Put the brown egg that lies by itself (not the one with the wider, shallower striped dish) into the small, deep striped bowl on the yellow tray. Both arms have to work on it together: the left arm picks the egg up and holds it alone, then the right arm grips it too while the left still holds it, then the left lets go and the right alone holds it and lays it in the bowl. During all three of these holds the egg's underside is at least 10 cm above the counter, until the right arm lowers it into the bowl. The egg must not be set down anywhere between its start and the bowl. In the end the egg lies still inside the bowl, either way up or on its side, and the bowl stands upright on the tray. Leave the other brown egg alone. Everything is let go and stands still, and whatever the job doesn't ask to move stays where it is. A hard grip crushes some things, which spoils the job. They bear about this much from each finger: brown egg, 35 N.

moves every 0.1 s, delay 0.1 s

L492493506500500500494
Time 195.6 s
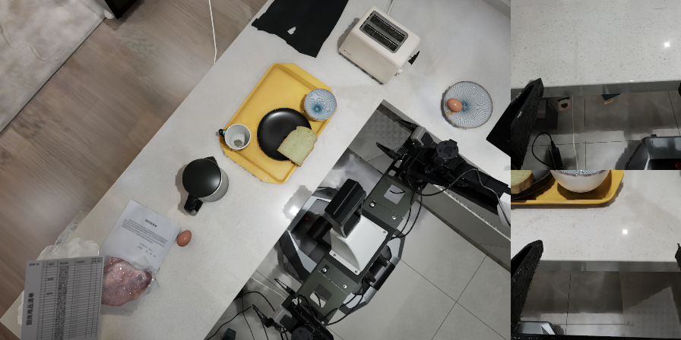C582 R613756321427532560564500577101 L510761191430541558564501577101

L483487512500500500494
L472484522498500498488
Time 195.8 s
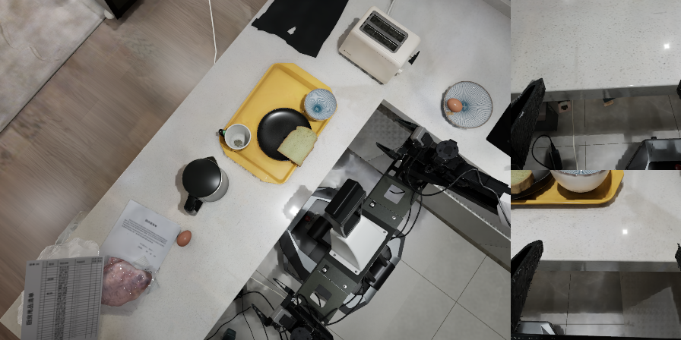C582 R613756321427532560564500577101 L508760192430540559564501577098

L464482528497500497488
L451485531494501494488
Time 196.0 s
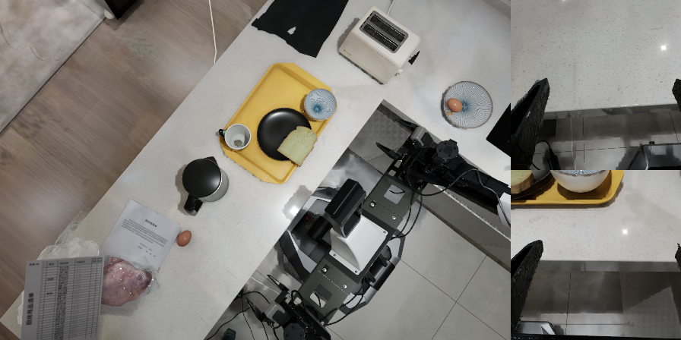C582 R613756321427532560564500577101 L502756197430541559565501576089

L446489535493504492488
L430496523490506493488
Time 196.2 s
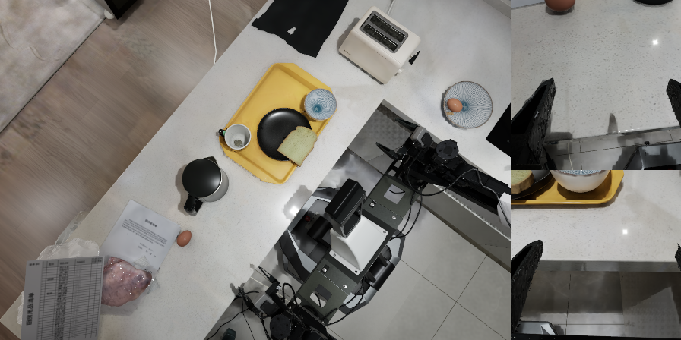C582 R613756321427532560564500577101 L498753204436543563570499572083

L432500526492518492493
L432507508491517494500
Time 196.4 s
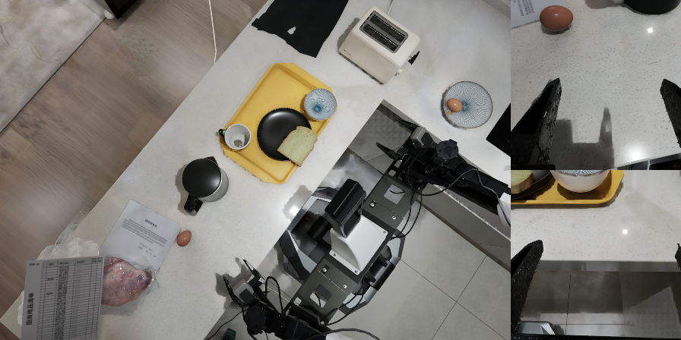C582 R613756321427532560564500577101 L486751211443549565575500566074

L439509507492521494500
L441512505492521494500
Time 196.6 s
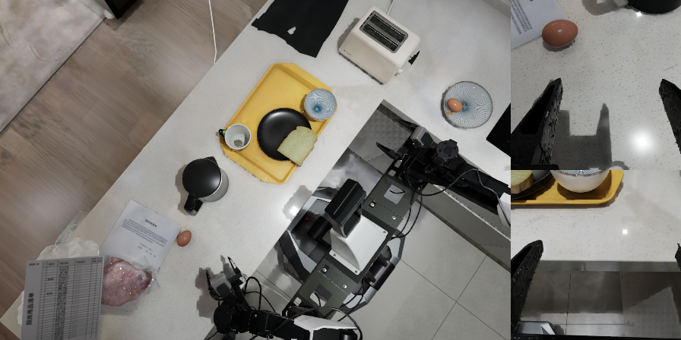C582 R613756321427532560564500577101 L474751214454555570584502554072

L441513506492522495500
L443518507493522496500
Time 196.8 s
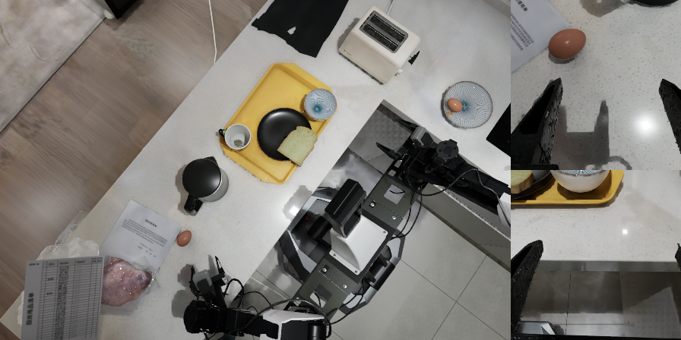C582 R613756321427532560564500577101 L461754216471562573594502535072

L444522507493522496500
L454525505494519496500
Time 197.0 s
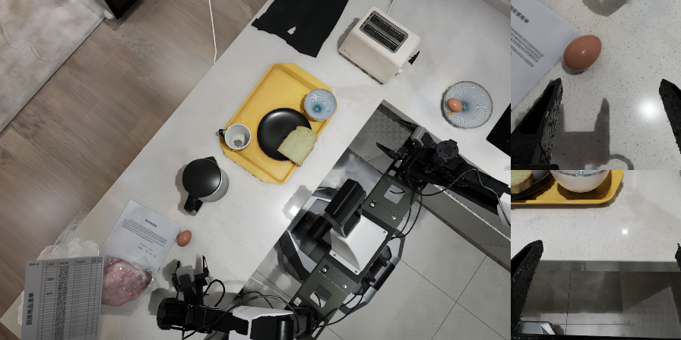C582 R613756321427532560564500577101 L450757217484566573598502519072

L461526505495519497500
L472523502497514498500
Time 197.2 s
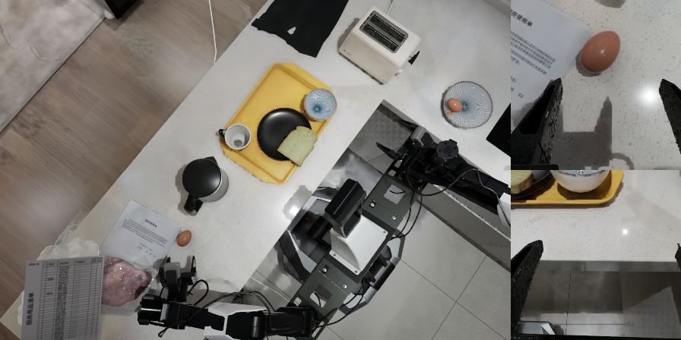C582 R613756321427532560564500577101 L442761218495569572600501505072

L481520499499510499500
L490511498499505499500
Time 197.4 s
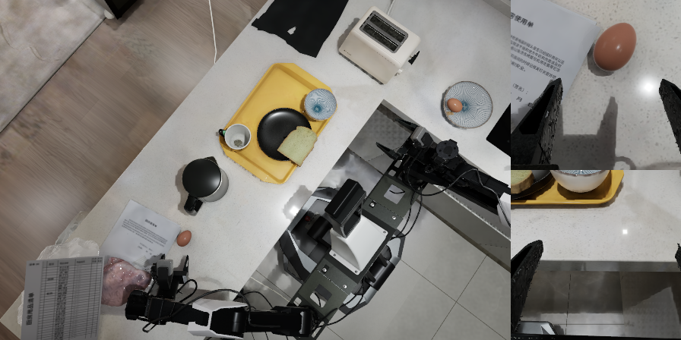C582 R613756321427532560564500577101 L438765219501570571600500498072

L496503499
hold
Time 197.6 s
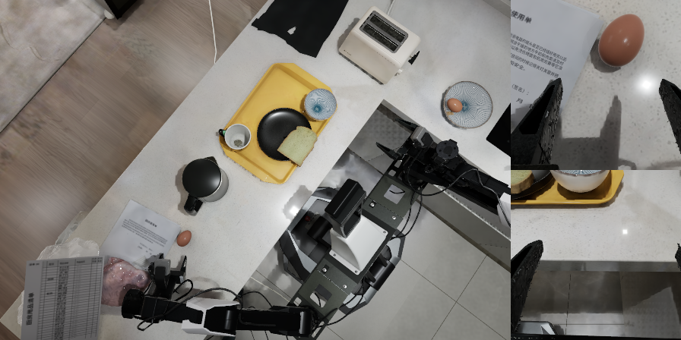C582 R613756321427532560564500577101 L436768218505570571600499493072

hold
hold
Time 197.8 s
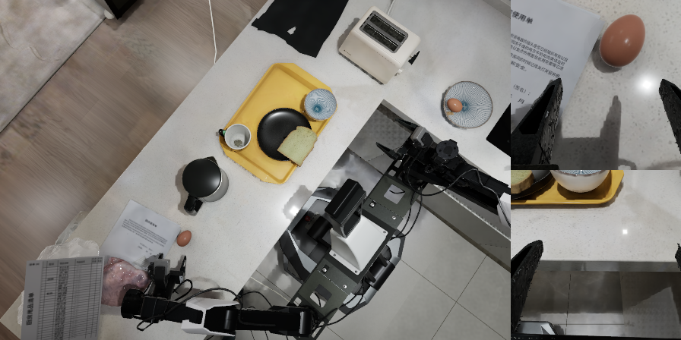C582 R613756321427532560564500577101 L436768218505570571600499493072

L504505508500504500500
L508511516500507500500
L512520524500510500500
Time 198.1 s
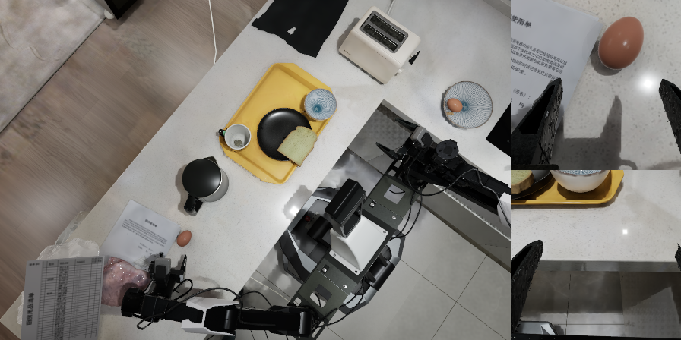C582 R613756321427532560564500577101 L437769220507571571600500490072

L513527526500512500500
L511527523500508499500
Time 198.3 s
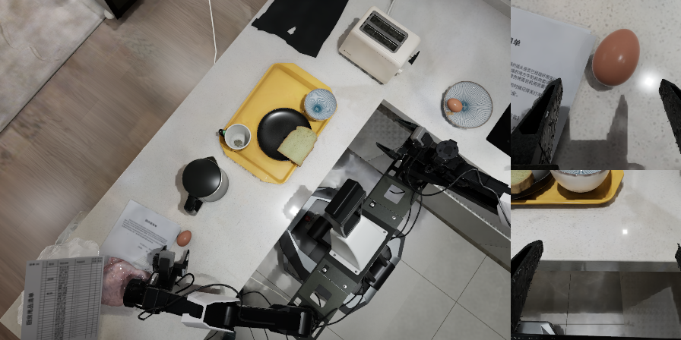C582 R613756321427532560564500577101 L439772225511571570598502483072

L508525519500503498500
L505518513500500499494
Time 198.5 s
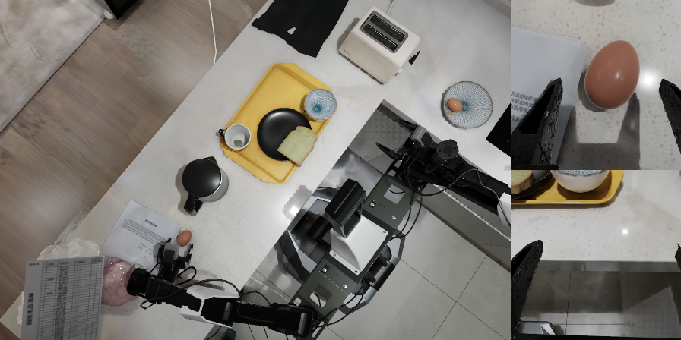C582 R613756321427532560564500577101 L440777229515570569598501478072

L504513510500500499494
L503506504500500500488
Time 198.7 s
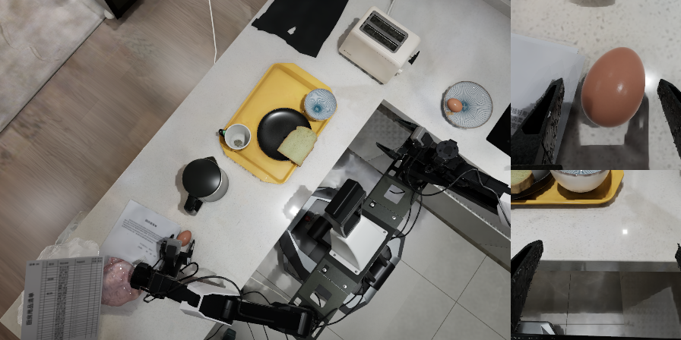C582 R613756321427532560564500577101 L441781232515570569598500478068

L501501501500500500488
L500500500500500500488
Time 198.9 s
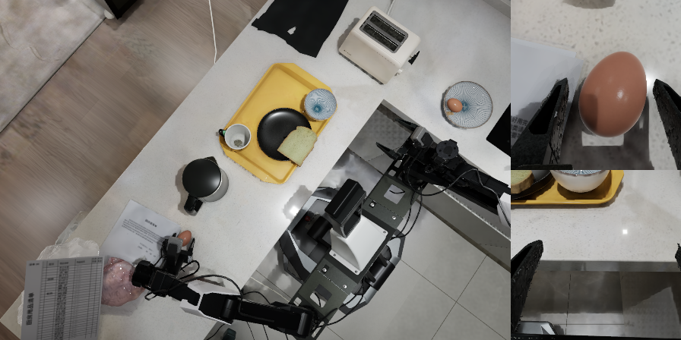C582 R613756321427532560564500577101 L442782233516570570597501478060

L500500500500500500488
L501500499500500499488
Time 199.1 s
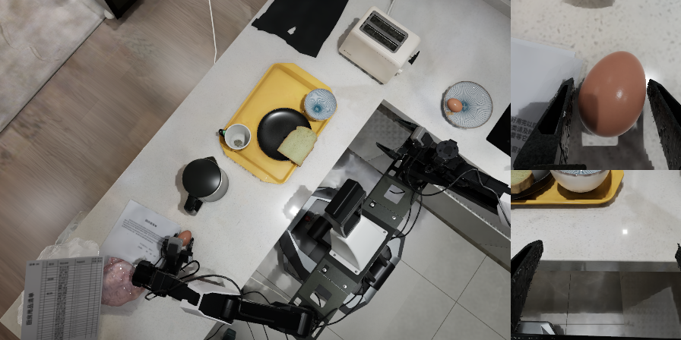C582 R613756321427532560564500577101 L442782233516570569597500478051

L500500500500500500488
L500500500500499500488
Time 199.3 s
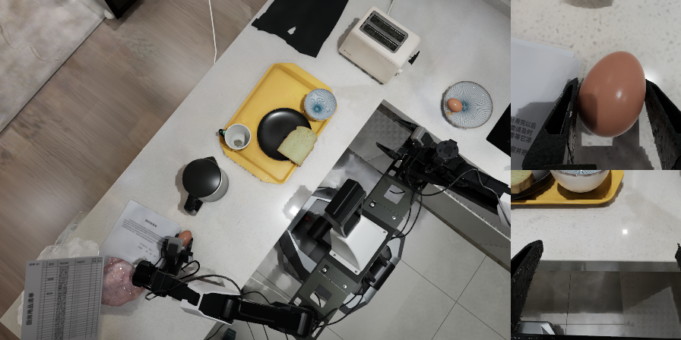C582 R613756321427532560564500577101 L442782233516570569597500478047

L500500500500500500494
L500499500500500500494
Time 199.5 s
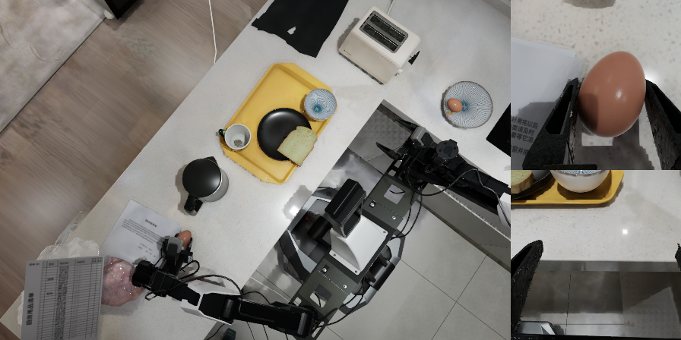C582 R613756321427532560564500577101 L442782233516570570597500478046

L500500500500500500494
L500500500500500500504
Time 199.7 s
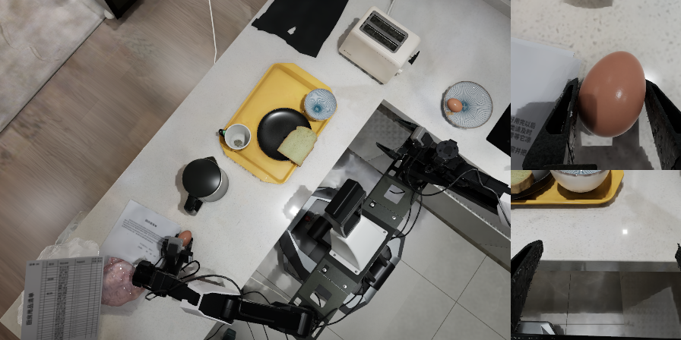C582 R613756321427532560564500577101 L442782233516570569598500478046

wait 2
R493493506500500500494 L502490496500498500500
R486485511500500500494 L504479491500497500500
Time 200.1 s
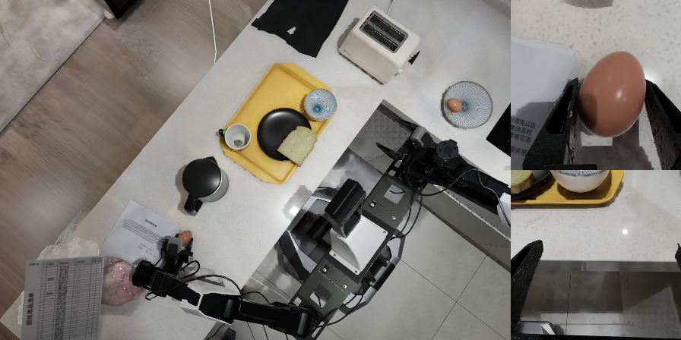C582 R613755321427532561564500577100 L442782233516570570598500478046

R477479517497500496488 L515464494500493501500
R472474522495500494488 L525457498500490501500
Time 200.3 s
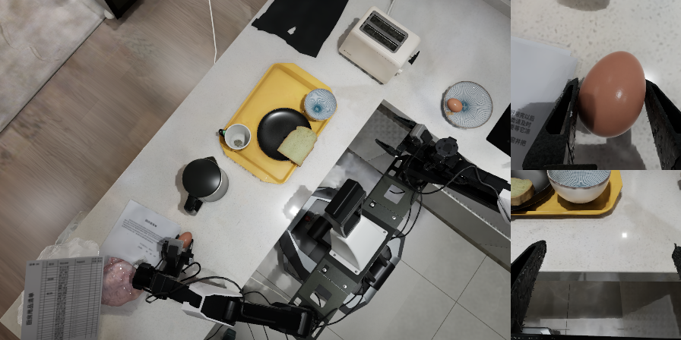C582 R611753323427531561564500577096 L443779231515570569598499479046

R465469528490501487488 L541453509503494501500
R460468530484499481488 L550455518506499501500
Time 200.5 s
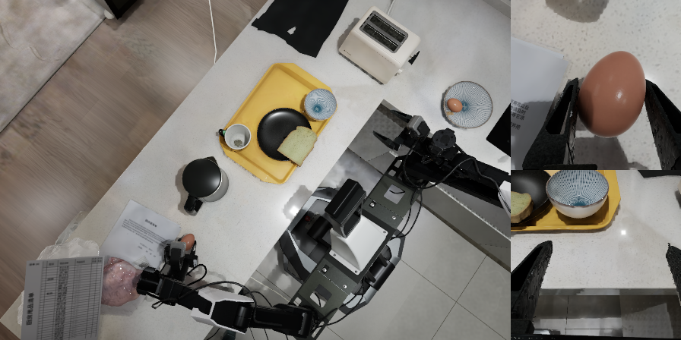C582 R605745328428536560564500577085 L449769231509570571599499489046

R455471526481499481488 L556462525509506500500
R449478516477497485489 L557465529512510499500
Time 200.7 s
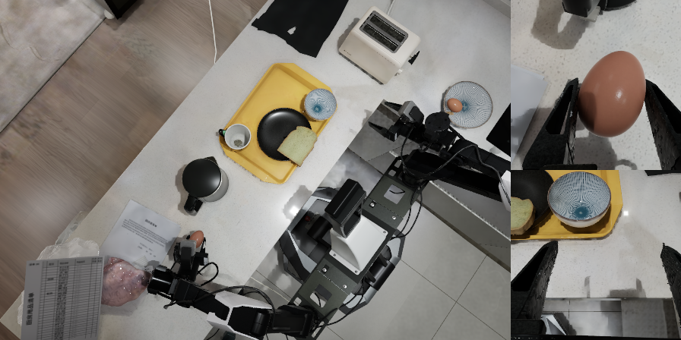C582 R600740331432546557564499577078 L456763234508568573599499490046

R440487494474488492494 L556469533514509498500
R442492488475489495500 L555471536514507498500
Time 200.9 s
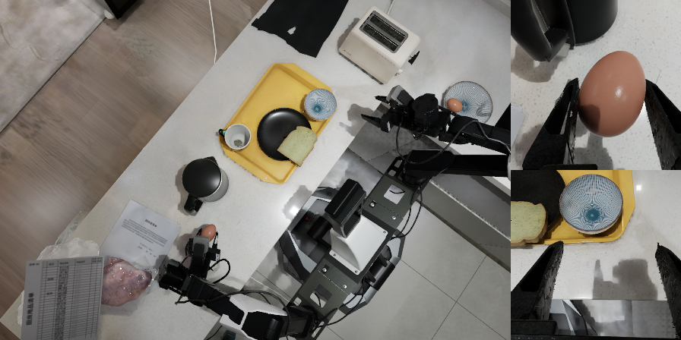C582 R591734334436560548563505577070 L466756239513562577599500484046

R445496480475489499500 L555473540514505498500
R447498477476489501500 L554474542514504498500
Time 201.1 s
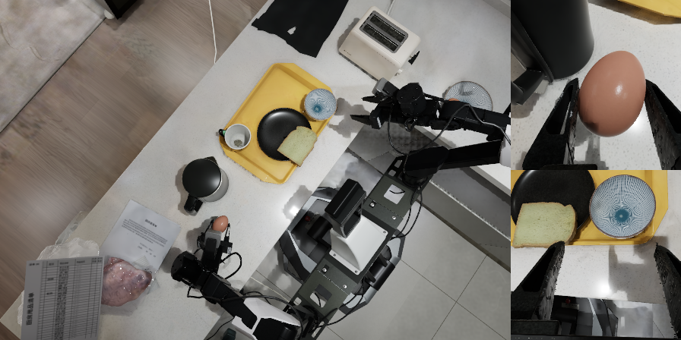C582 R578730331434569529557521579068 L479750248518553583598499480046

R449499474477488503500 L553476544514504498500
R450500473478488504500 L552477546514503498500
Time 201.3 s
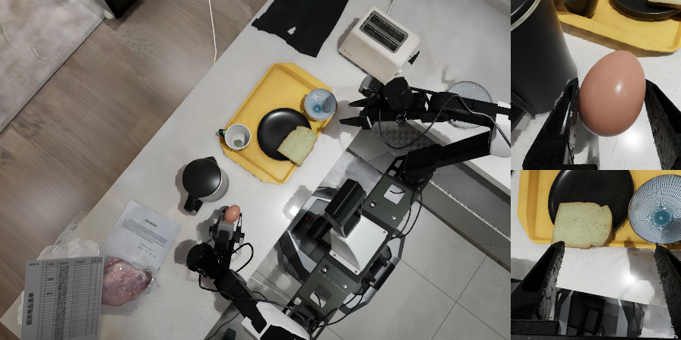C582 R569729326430571512550536579068 L488745257519545587598499479046

R451501473478488505500 L551479549515503497500
R451501472478487505500 L550480550515504497500
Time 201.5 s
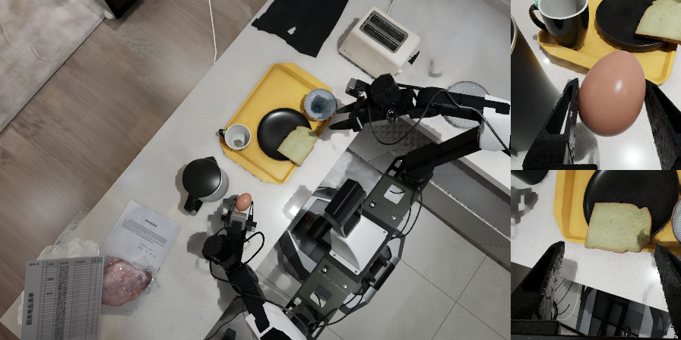C582 R562728322428569499544547577068 L495742264519539590598500480046

R451501474480488506500 L546484552514504497500
R451501475480488506500 L543488553512503496500
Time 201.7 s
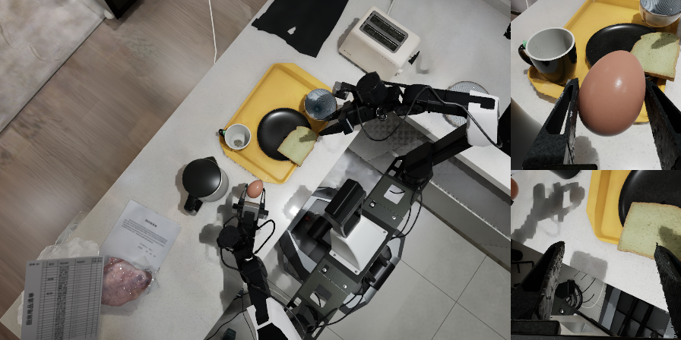C582 R553727316426564482535560572068 L503737274520528594598501479046

R456502479483490506500 L536491547510502496500
R460504483486492506500 L530490542510502497500
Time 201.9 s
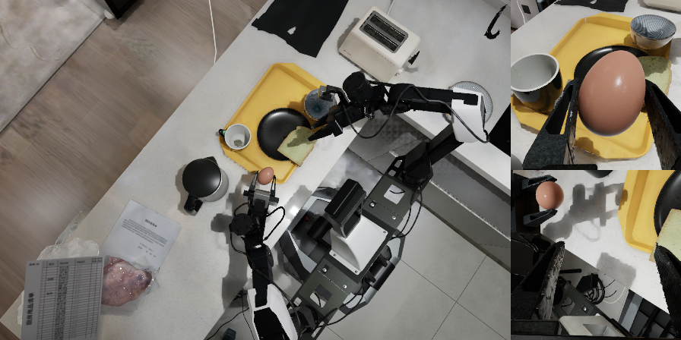C582 R542725310424554464523574563068 L513735286522519596597500478046

R469504486490494505500 L520492532508502498500
R476504489492496503500 L515493525506501499500
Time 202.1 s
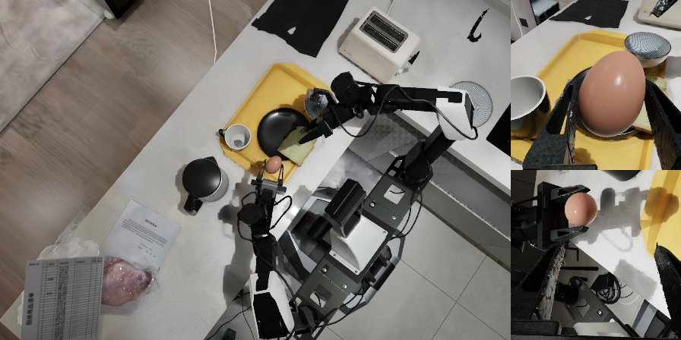C582 R535725307424547456517580557068 L518734293523513596597499476046

R487503494495498501500 L507496513503500499500
R494502498 L504497505
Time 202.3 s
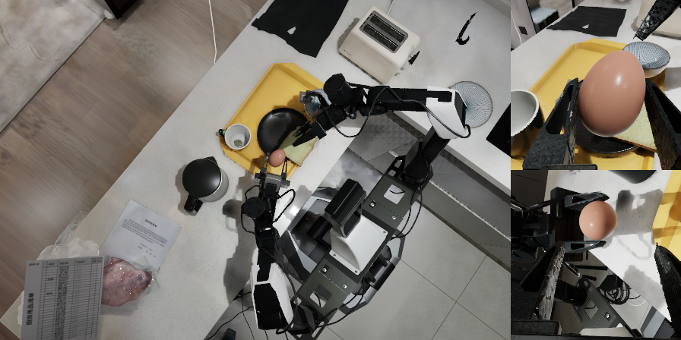C582 R532726305424544452514583554068 L520733297524511597597499476046

R498500499 L500497501
L500497501
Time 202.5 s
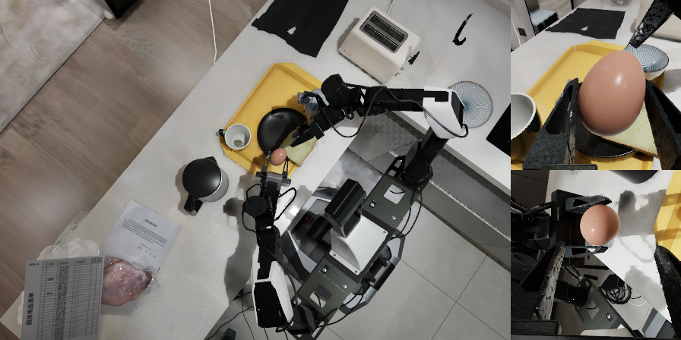C582 R531726305424543452514583553068 L521733298524510597597499476046

L500497501
L500498501
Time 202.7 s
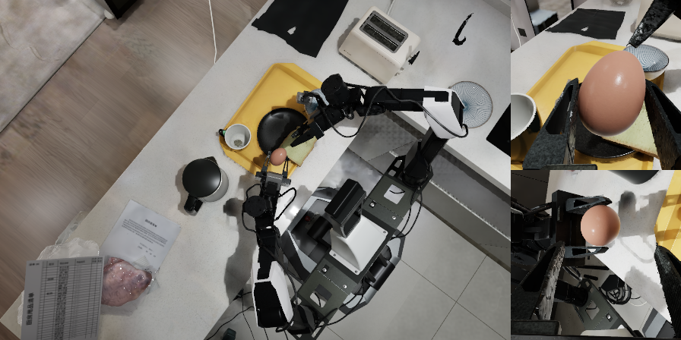C582 R531726305424543452514584553068 L521733298524510597597499476046

hold
hold
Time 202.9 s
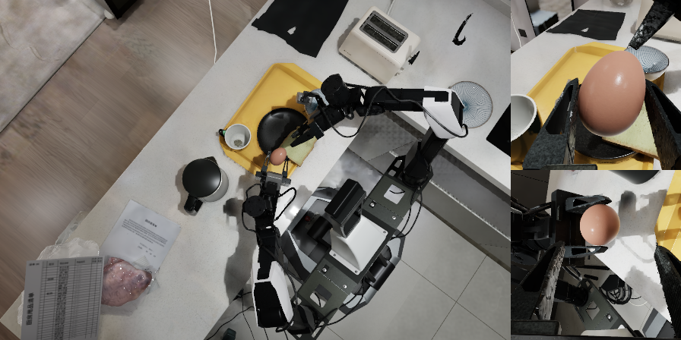C582 R531726305424543452514584553068 L521733298524509597597499476046

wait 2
R495504492
R491507484
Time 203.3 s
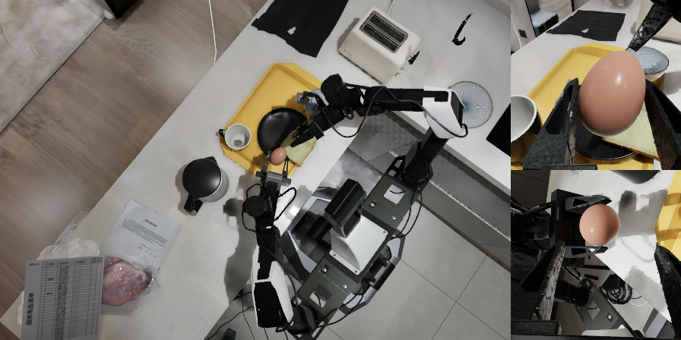C582 R530725304424543452513584553068 L521732298524509597597499476046

R485512479
R481516477
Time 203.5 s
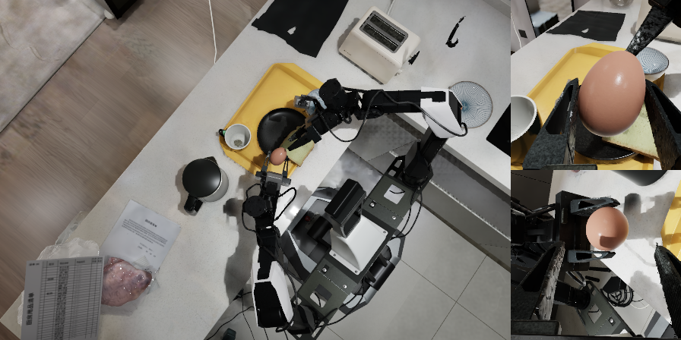C582 R528726301423542452513584553068 L521732298524509597597499476046

R480516480
R482516483
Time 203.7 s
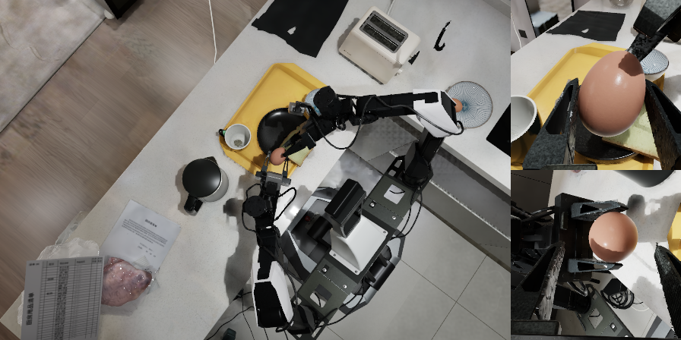C582 R524728297423542451513584553068 L521732298524509597597499476046

R486513489501500499494
R489509492501500500494
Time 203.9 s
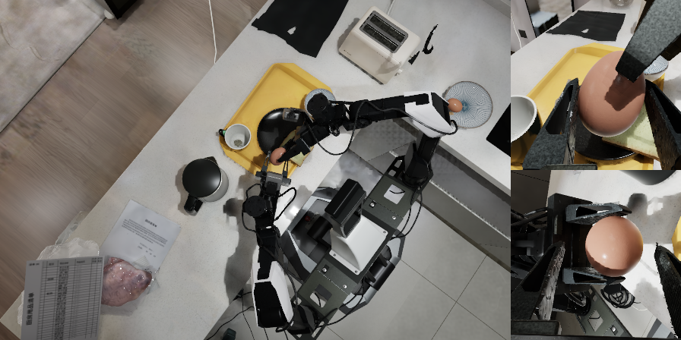C582 R521731294424543451513584553067 L521732298524509597597499476046

R494505496500500500488
R497502499500500500488
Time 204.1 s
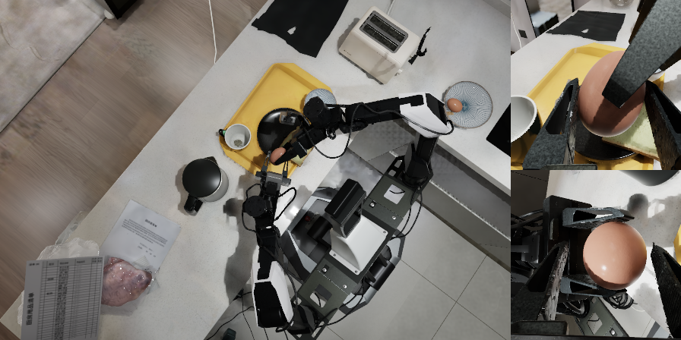C582 R520732292424543451513584553063 L521732298524509597597499476046

R499501501500500500488
R500500502501501500488
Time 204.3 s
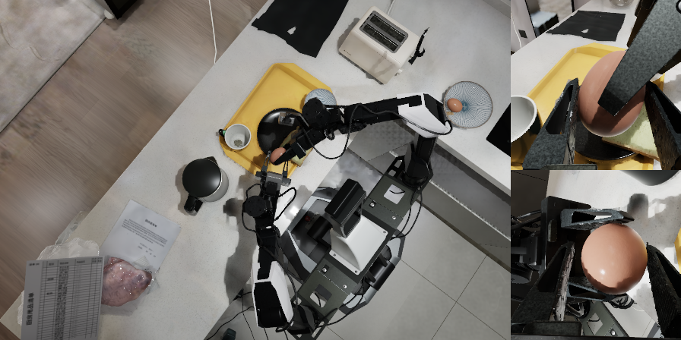C582 R519733292424543451513584553052 L521732298524509597597499476046

R500501502501501500488
R500500501500500500488
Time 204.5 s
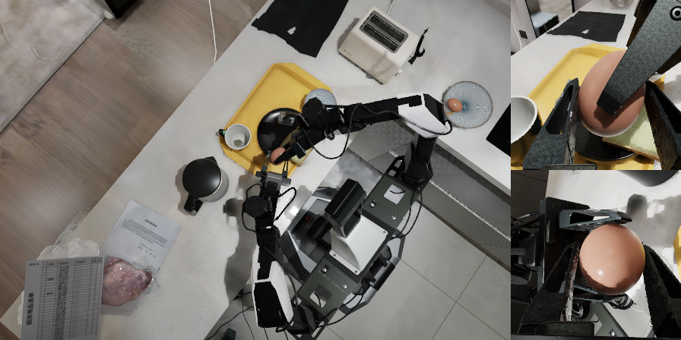C582 R519733292424543451513584553045 L521732298524509597597499476046

R500499501500500500488
R500500500500500500494
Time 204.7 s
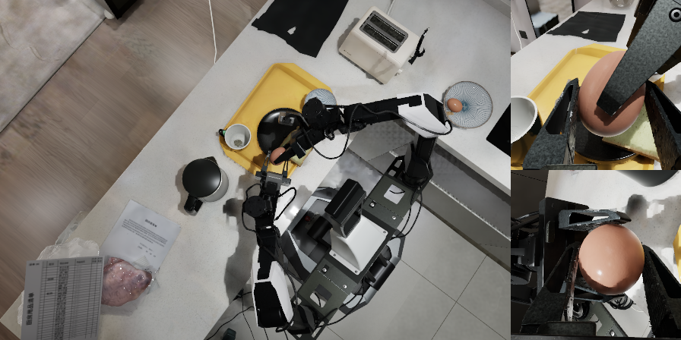C582 R519733292424543451514584553044 L521732298524509597597499476046

R500499500500500500494
R500500500500500500494
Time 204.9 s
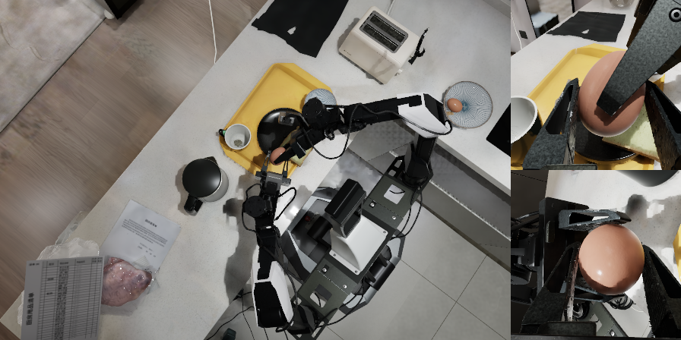C582 R519733292424543451514584553044 L521732298524509597597499476046

R500500501500500500504
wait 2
L500500500500500500526
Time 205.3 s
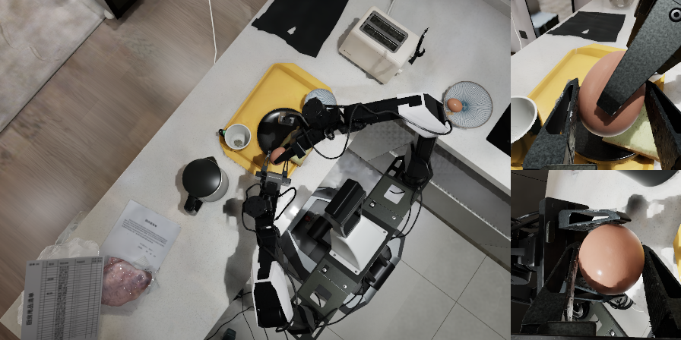C582 R519733292424543451514584553044 L521732298524509597597499476046

L500500500500500500526
L499500500500500500516
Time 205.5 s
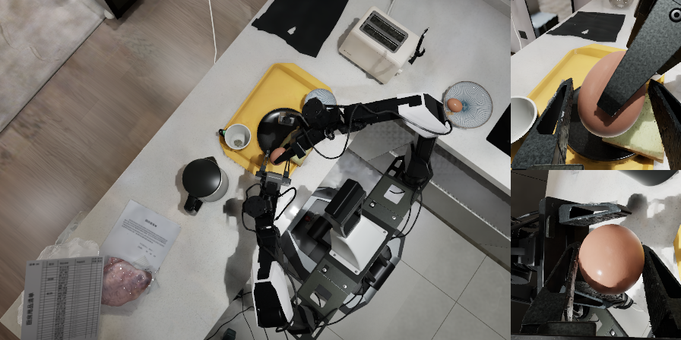C582 R519733292424543451514584553044 L521732298524509597597499476062

hold
hold
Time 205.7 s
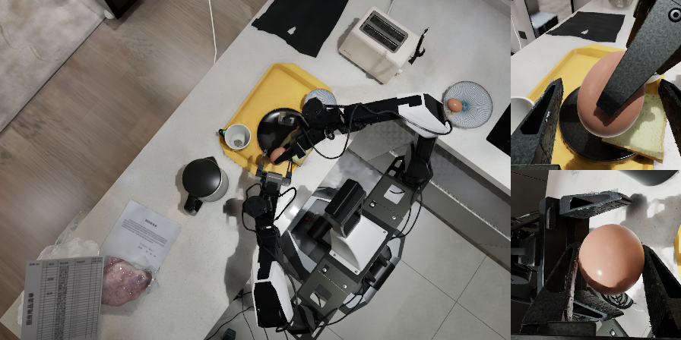C582 R519733292424543451513584553044 L521732298524508597597499476071

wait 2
L497499490
L495498480
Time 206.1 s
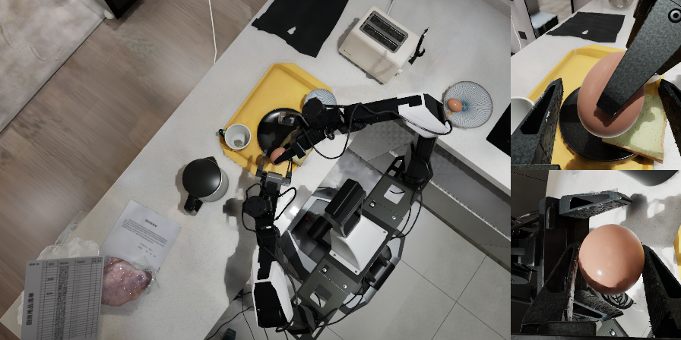C582 R519733292424543451513584553044 L521732298524508597597499476071

R507499509502501499500 L491497467
R513499518504501497500 L488495459
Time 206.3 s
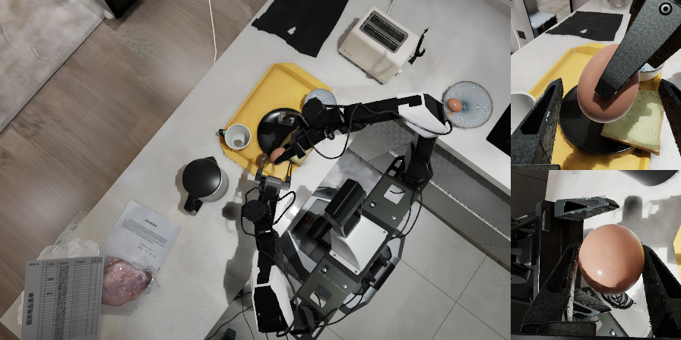C582 R519733292424543451514584553044 L520732294525508597597499475071

R521498530508503493500 L488496458
R526495538512505490500 L488496460
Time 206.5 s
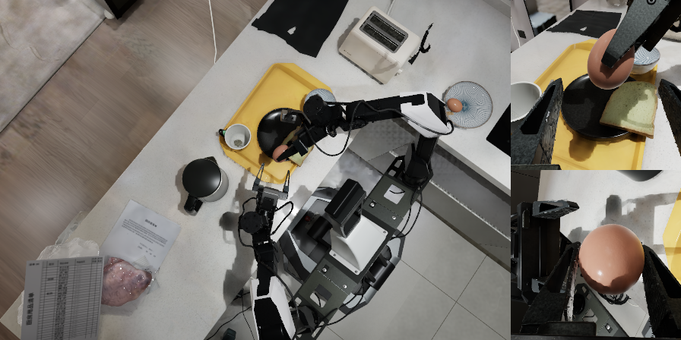C582 R523734296427549453518581556044 L518731286525508597597499475071

R530494546516506488500 L491498469
R532496550518506487500 L492498477
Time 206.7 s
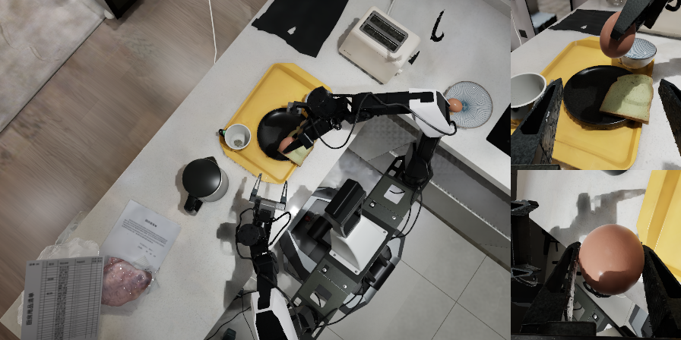C582 R528735303430559459525574563044 L516730279525508597597499475071

R532500553519507485500 L496499488
R532504553519507484500 L498501495
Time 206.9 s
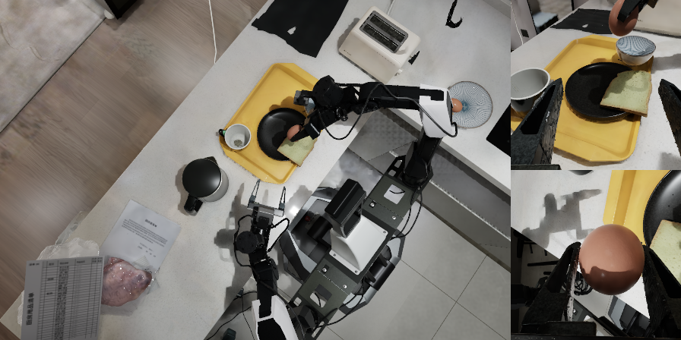C582 R533734311433567467532565569044 L515729276525508597597499475071

R531508552518507484500 L500502498
R530514552518507484500 L499502499
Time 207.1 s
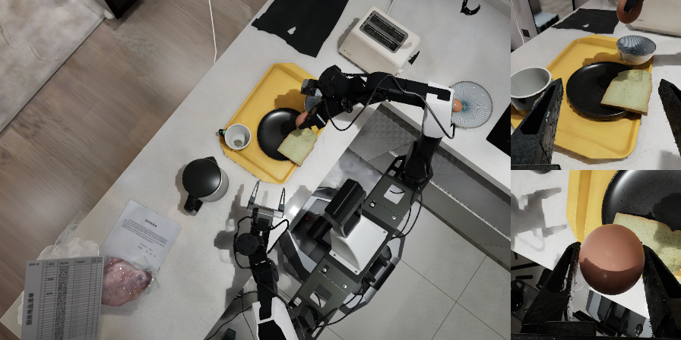C582 R539735321440577480541551575044 L515729275524508597597500476071

R529518550518506484500
R528521548517506484500
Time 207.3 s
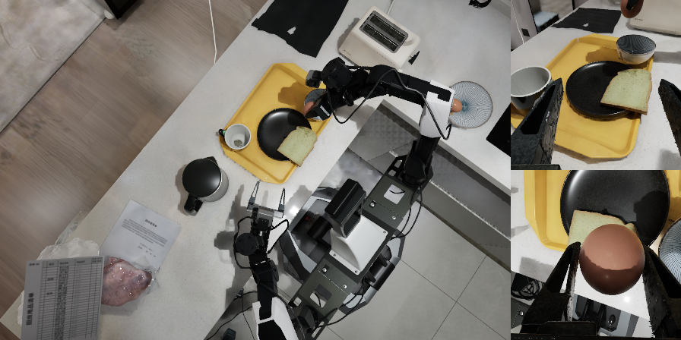C582 R547738334450587496550532580044 L515730275524508597597500476071

R523522539514506486500
R519522532512505488500
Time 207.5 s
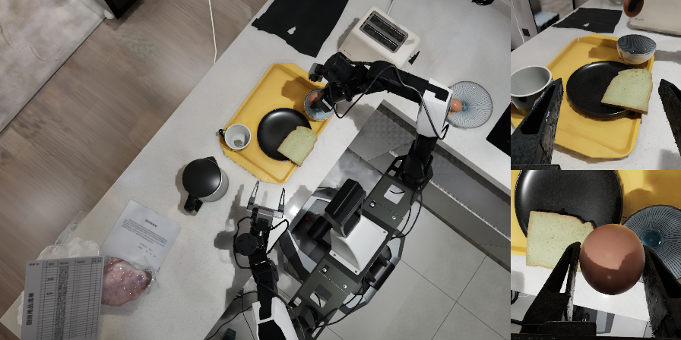C582 R551741341457590506554521581044 L515730275524508597597500476071

R514520522509503490500
R511517515507503492500
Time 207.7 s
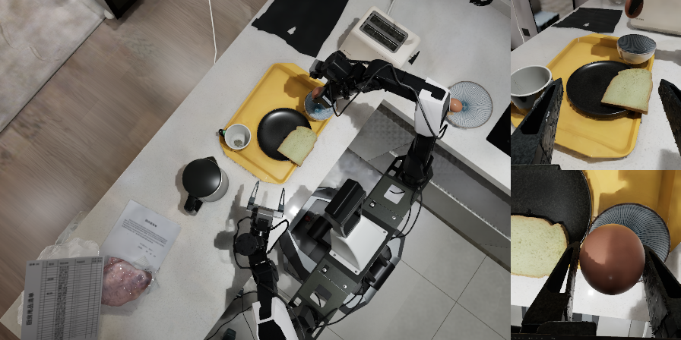C582 R554744347465592515558509581044 L515730274524508597597500476071

R506510507503501496500
R503505503
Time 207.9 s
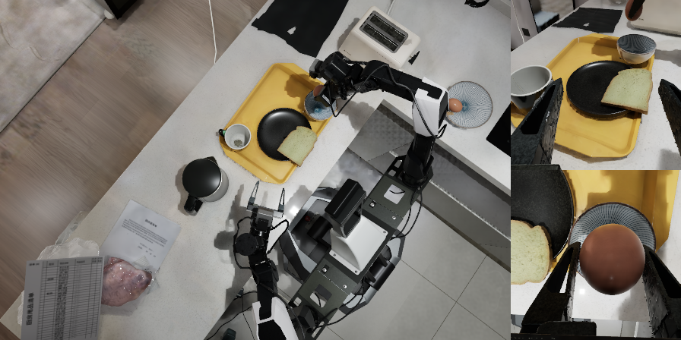C582 R557748350471593521560501580044 L515730274524508597597499476071

R501501502
hold
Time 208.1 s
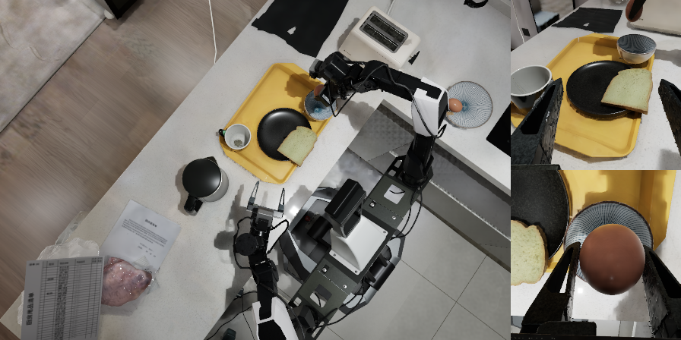C582 R557748351471593521560501580044 L515730274524508597597499476071

hold
R501502500
R507510497
R513517494
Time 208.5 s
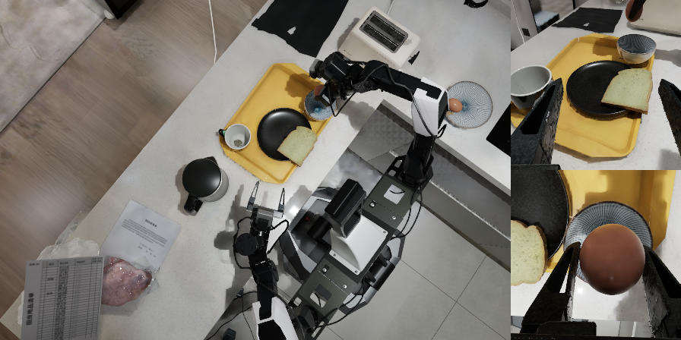C582 R557748351471593521560501580044 L515730274524508597597499476071

R515528493499501498500
R512534495
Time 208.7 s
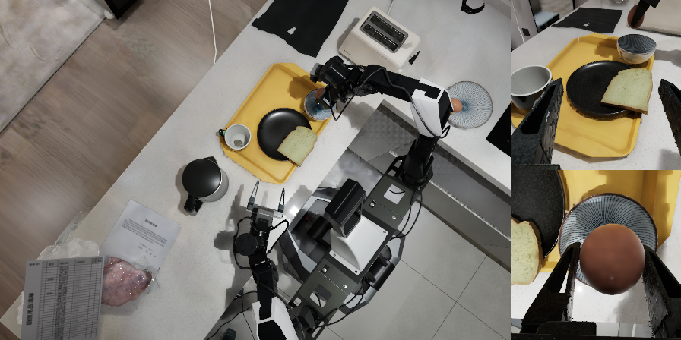C582 R559754350472594521560500580044 L515730274524508597597499476071

R507541497499501498500
R505544498498500497500
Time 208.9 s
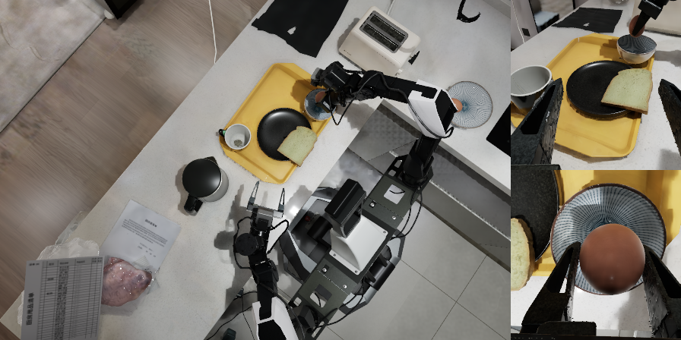C582 R560759350472594521561500579044 L515730274524508597597499476071

R501539500499500497500
R501536500498500497500
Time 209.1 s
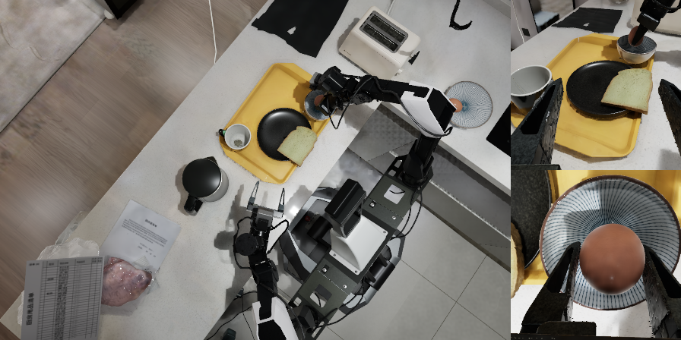C582 R561768349473594520561500579044 L515730274524508597597499476071

R500526500
R501519501
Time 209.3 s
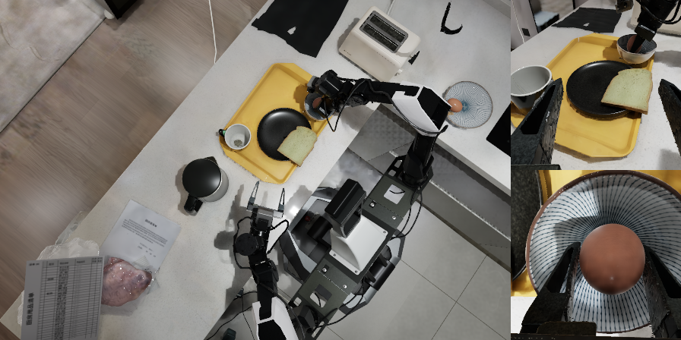C582 R561774349475595519561500579044 L515730274524508597597499476071

R501510501
R501504500
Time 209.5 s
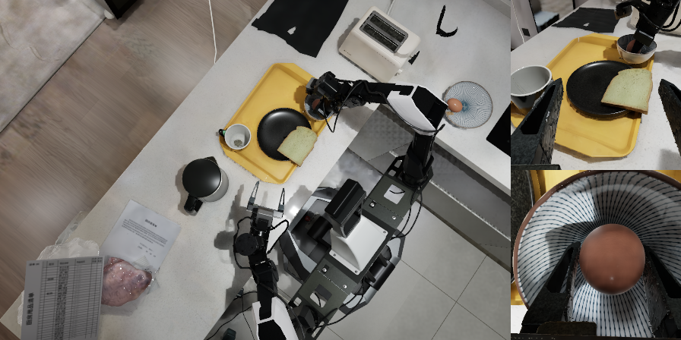C582 R561777349475595519561500579044 L515730274524508597597499476071

R501502500
R501502499
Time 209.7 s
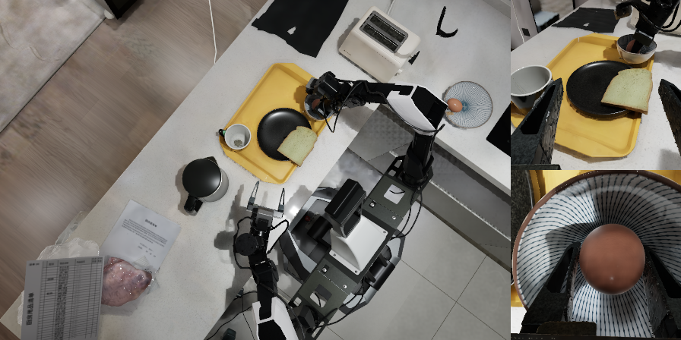C582 R561777350475595519561500579044 L515730274524508597597499476071

R501502499
R501502500
R501502500
R501502500
R501502500
R501502500
R501502500
R501502500
R501502500500501499514
R501502500500501499511
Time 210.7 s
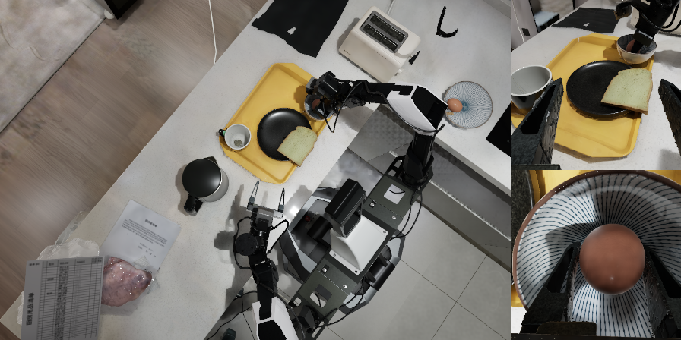C582 R561778350475595519561500579046 L515730274524508597597499476071

R500500499500500499506
R499496500
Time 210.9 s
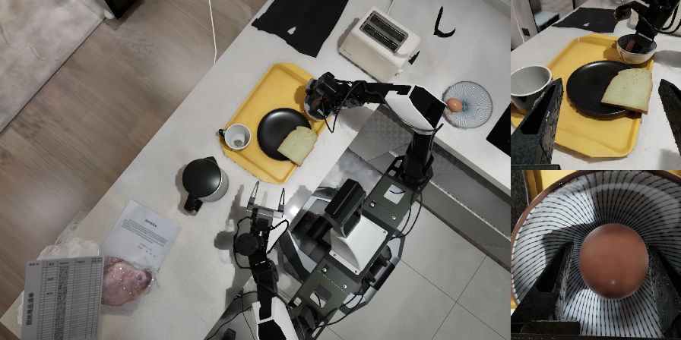C582 R561779349476595518561500579054 L515730274524508597597499476071

R499496501
R499497501
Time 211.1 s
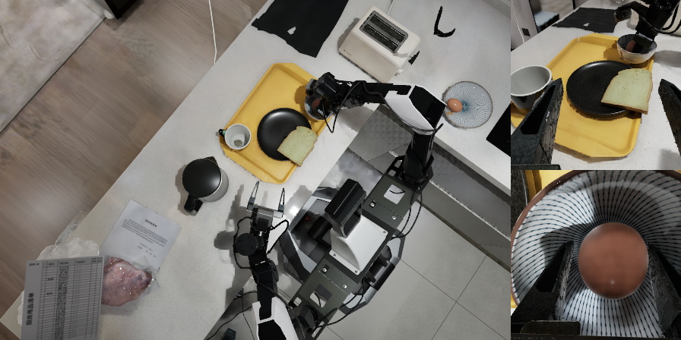C582 R561779349477595518561500579054 L515730274524508597597499476071

R499491500
R500485499501500501500
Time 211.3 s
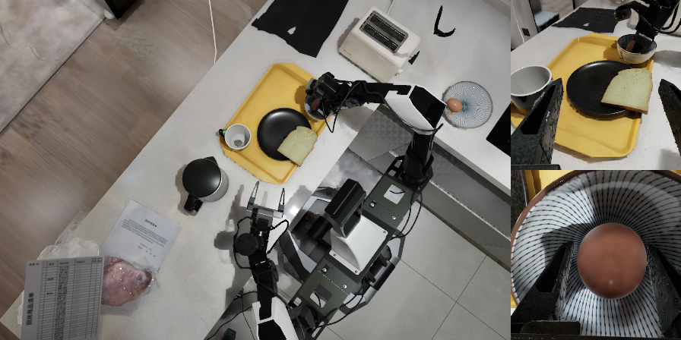C582 R562779349477596519561499579054 L515730274524508597597499476071

R501475499501500502500
R502469498501500503500
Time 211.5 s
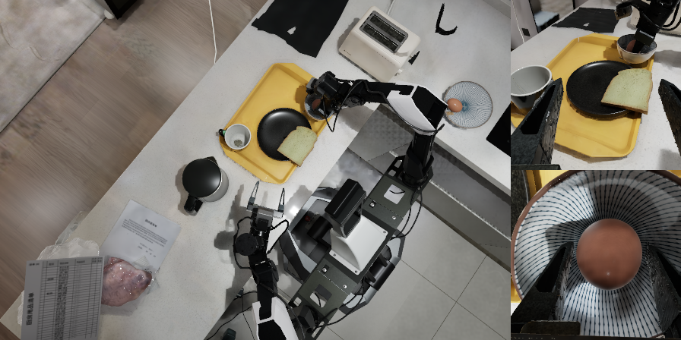C582 R562776349477596519561499579054 L515730274524508597597499476071

R501462498502500504500
R502458497502500504500
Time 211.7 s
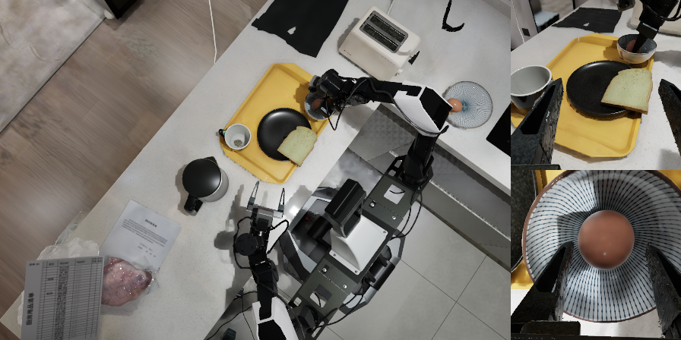C582 R563771349477595519561499579054 L515730274524508597597499476071

R502460497502499504500
R502464497502500503500
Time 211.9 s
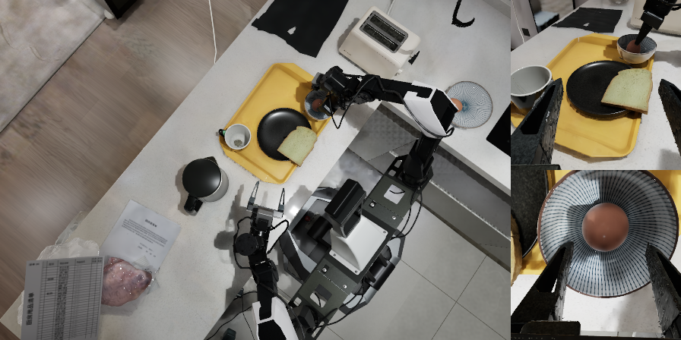C582 R563764348475595520561499579054 L515730274524508597597499476071

R501473498
R500479498
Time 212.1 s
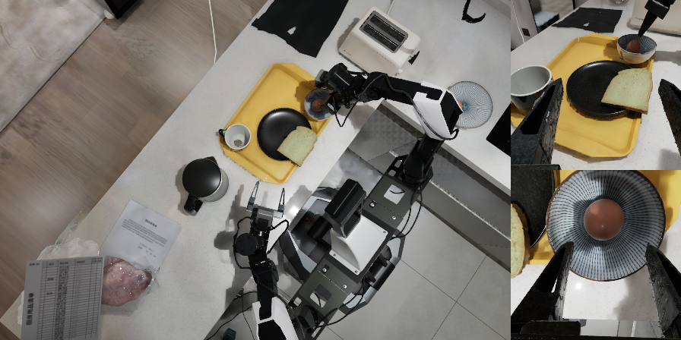C582 R564758348474594521561499579054 L515730274524508597597499476071

R500488499
R499494500
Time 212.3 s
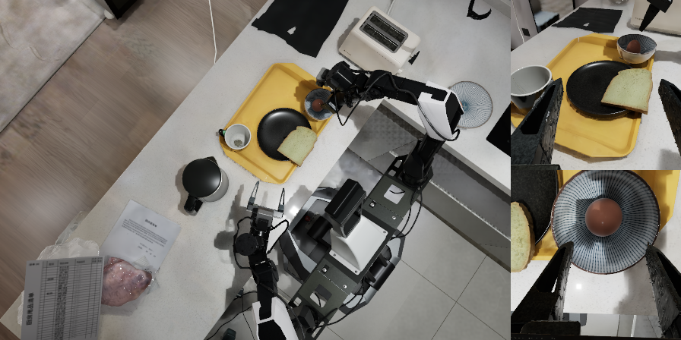C582 R564755348474594521561499579054 L515730274524508597597499476071

hold
hold
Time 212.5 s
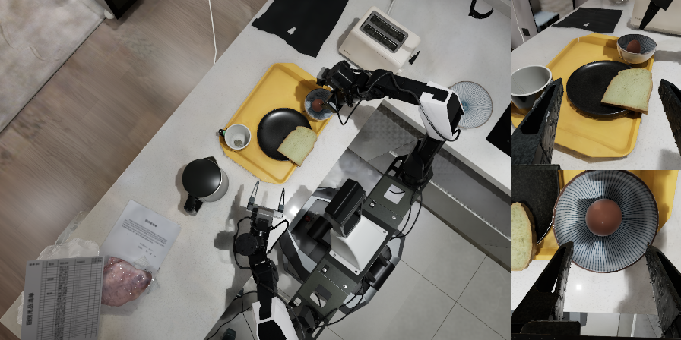C582 R564754348473594521561499579054 L515730274524508597597499476071

hold
hold
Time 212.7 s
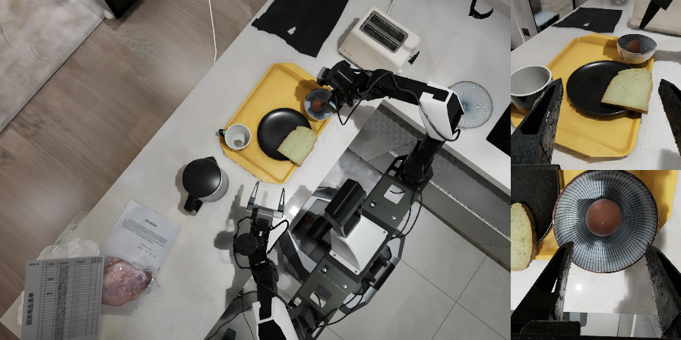C582 R564754348473594521561499579054 L515730274524508597597499476071

hold
hold
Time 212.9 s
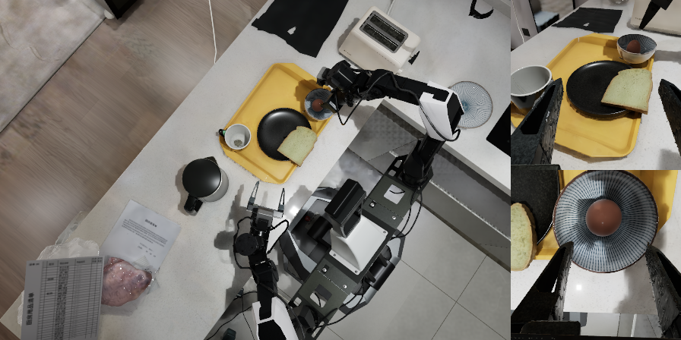C582 R564754348473594521561499579054 L515730274524508597597499476071

hold
hold
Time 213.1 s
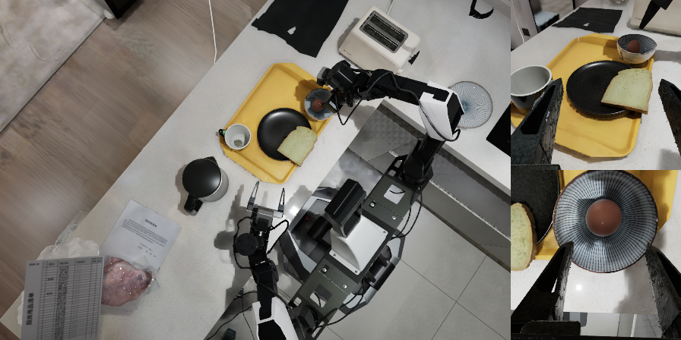C582 R564753348473594521561499579054 L515730274524508597597499476071

hold
hold
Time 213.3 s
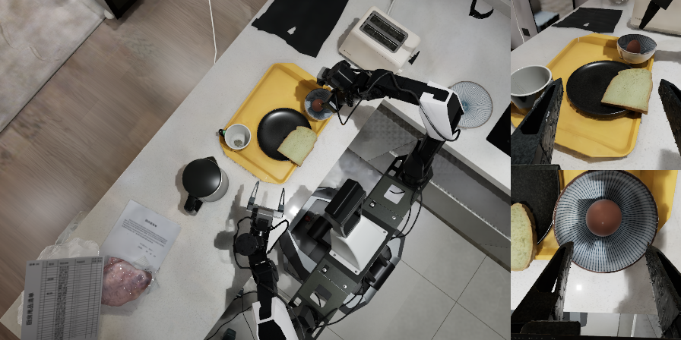C582 R564753348473594521561499579054 L515730274524508597597499476071

hold
hold
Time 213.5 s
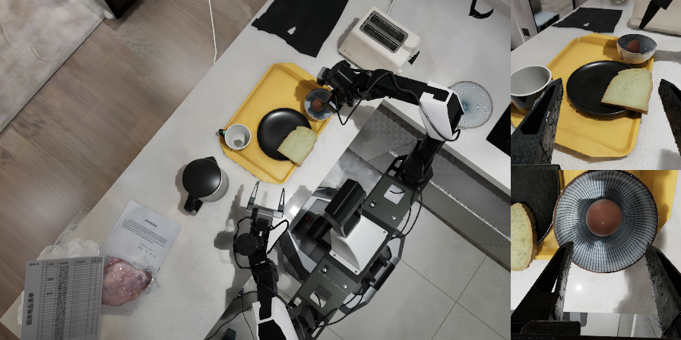C582 R564753348473594521561499579054 L515730274524508597597499476071

hold
hold
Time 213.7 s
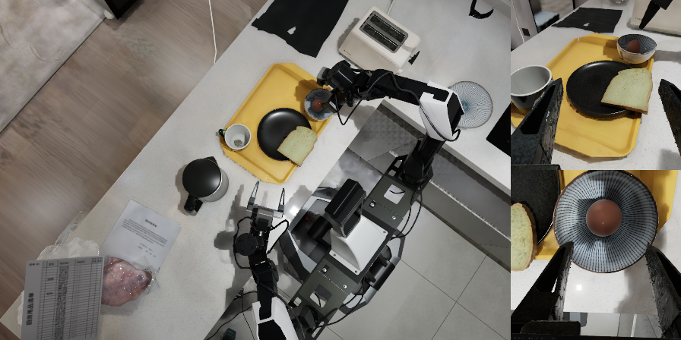C582 R564753348473594521561499579054 L515730274524508597597499476071

done
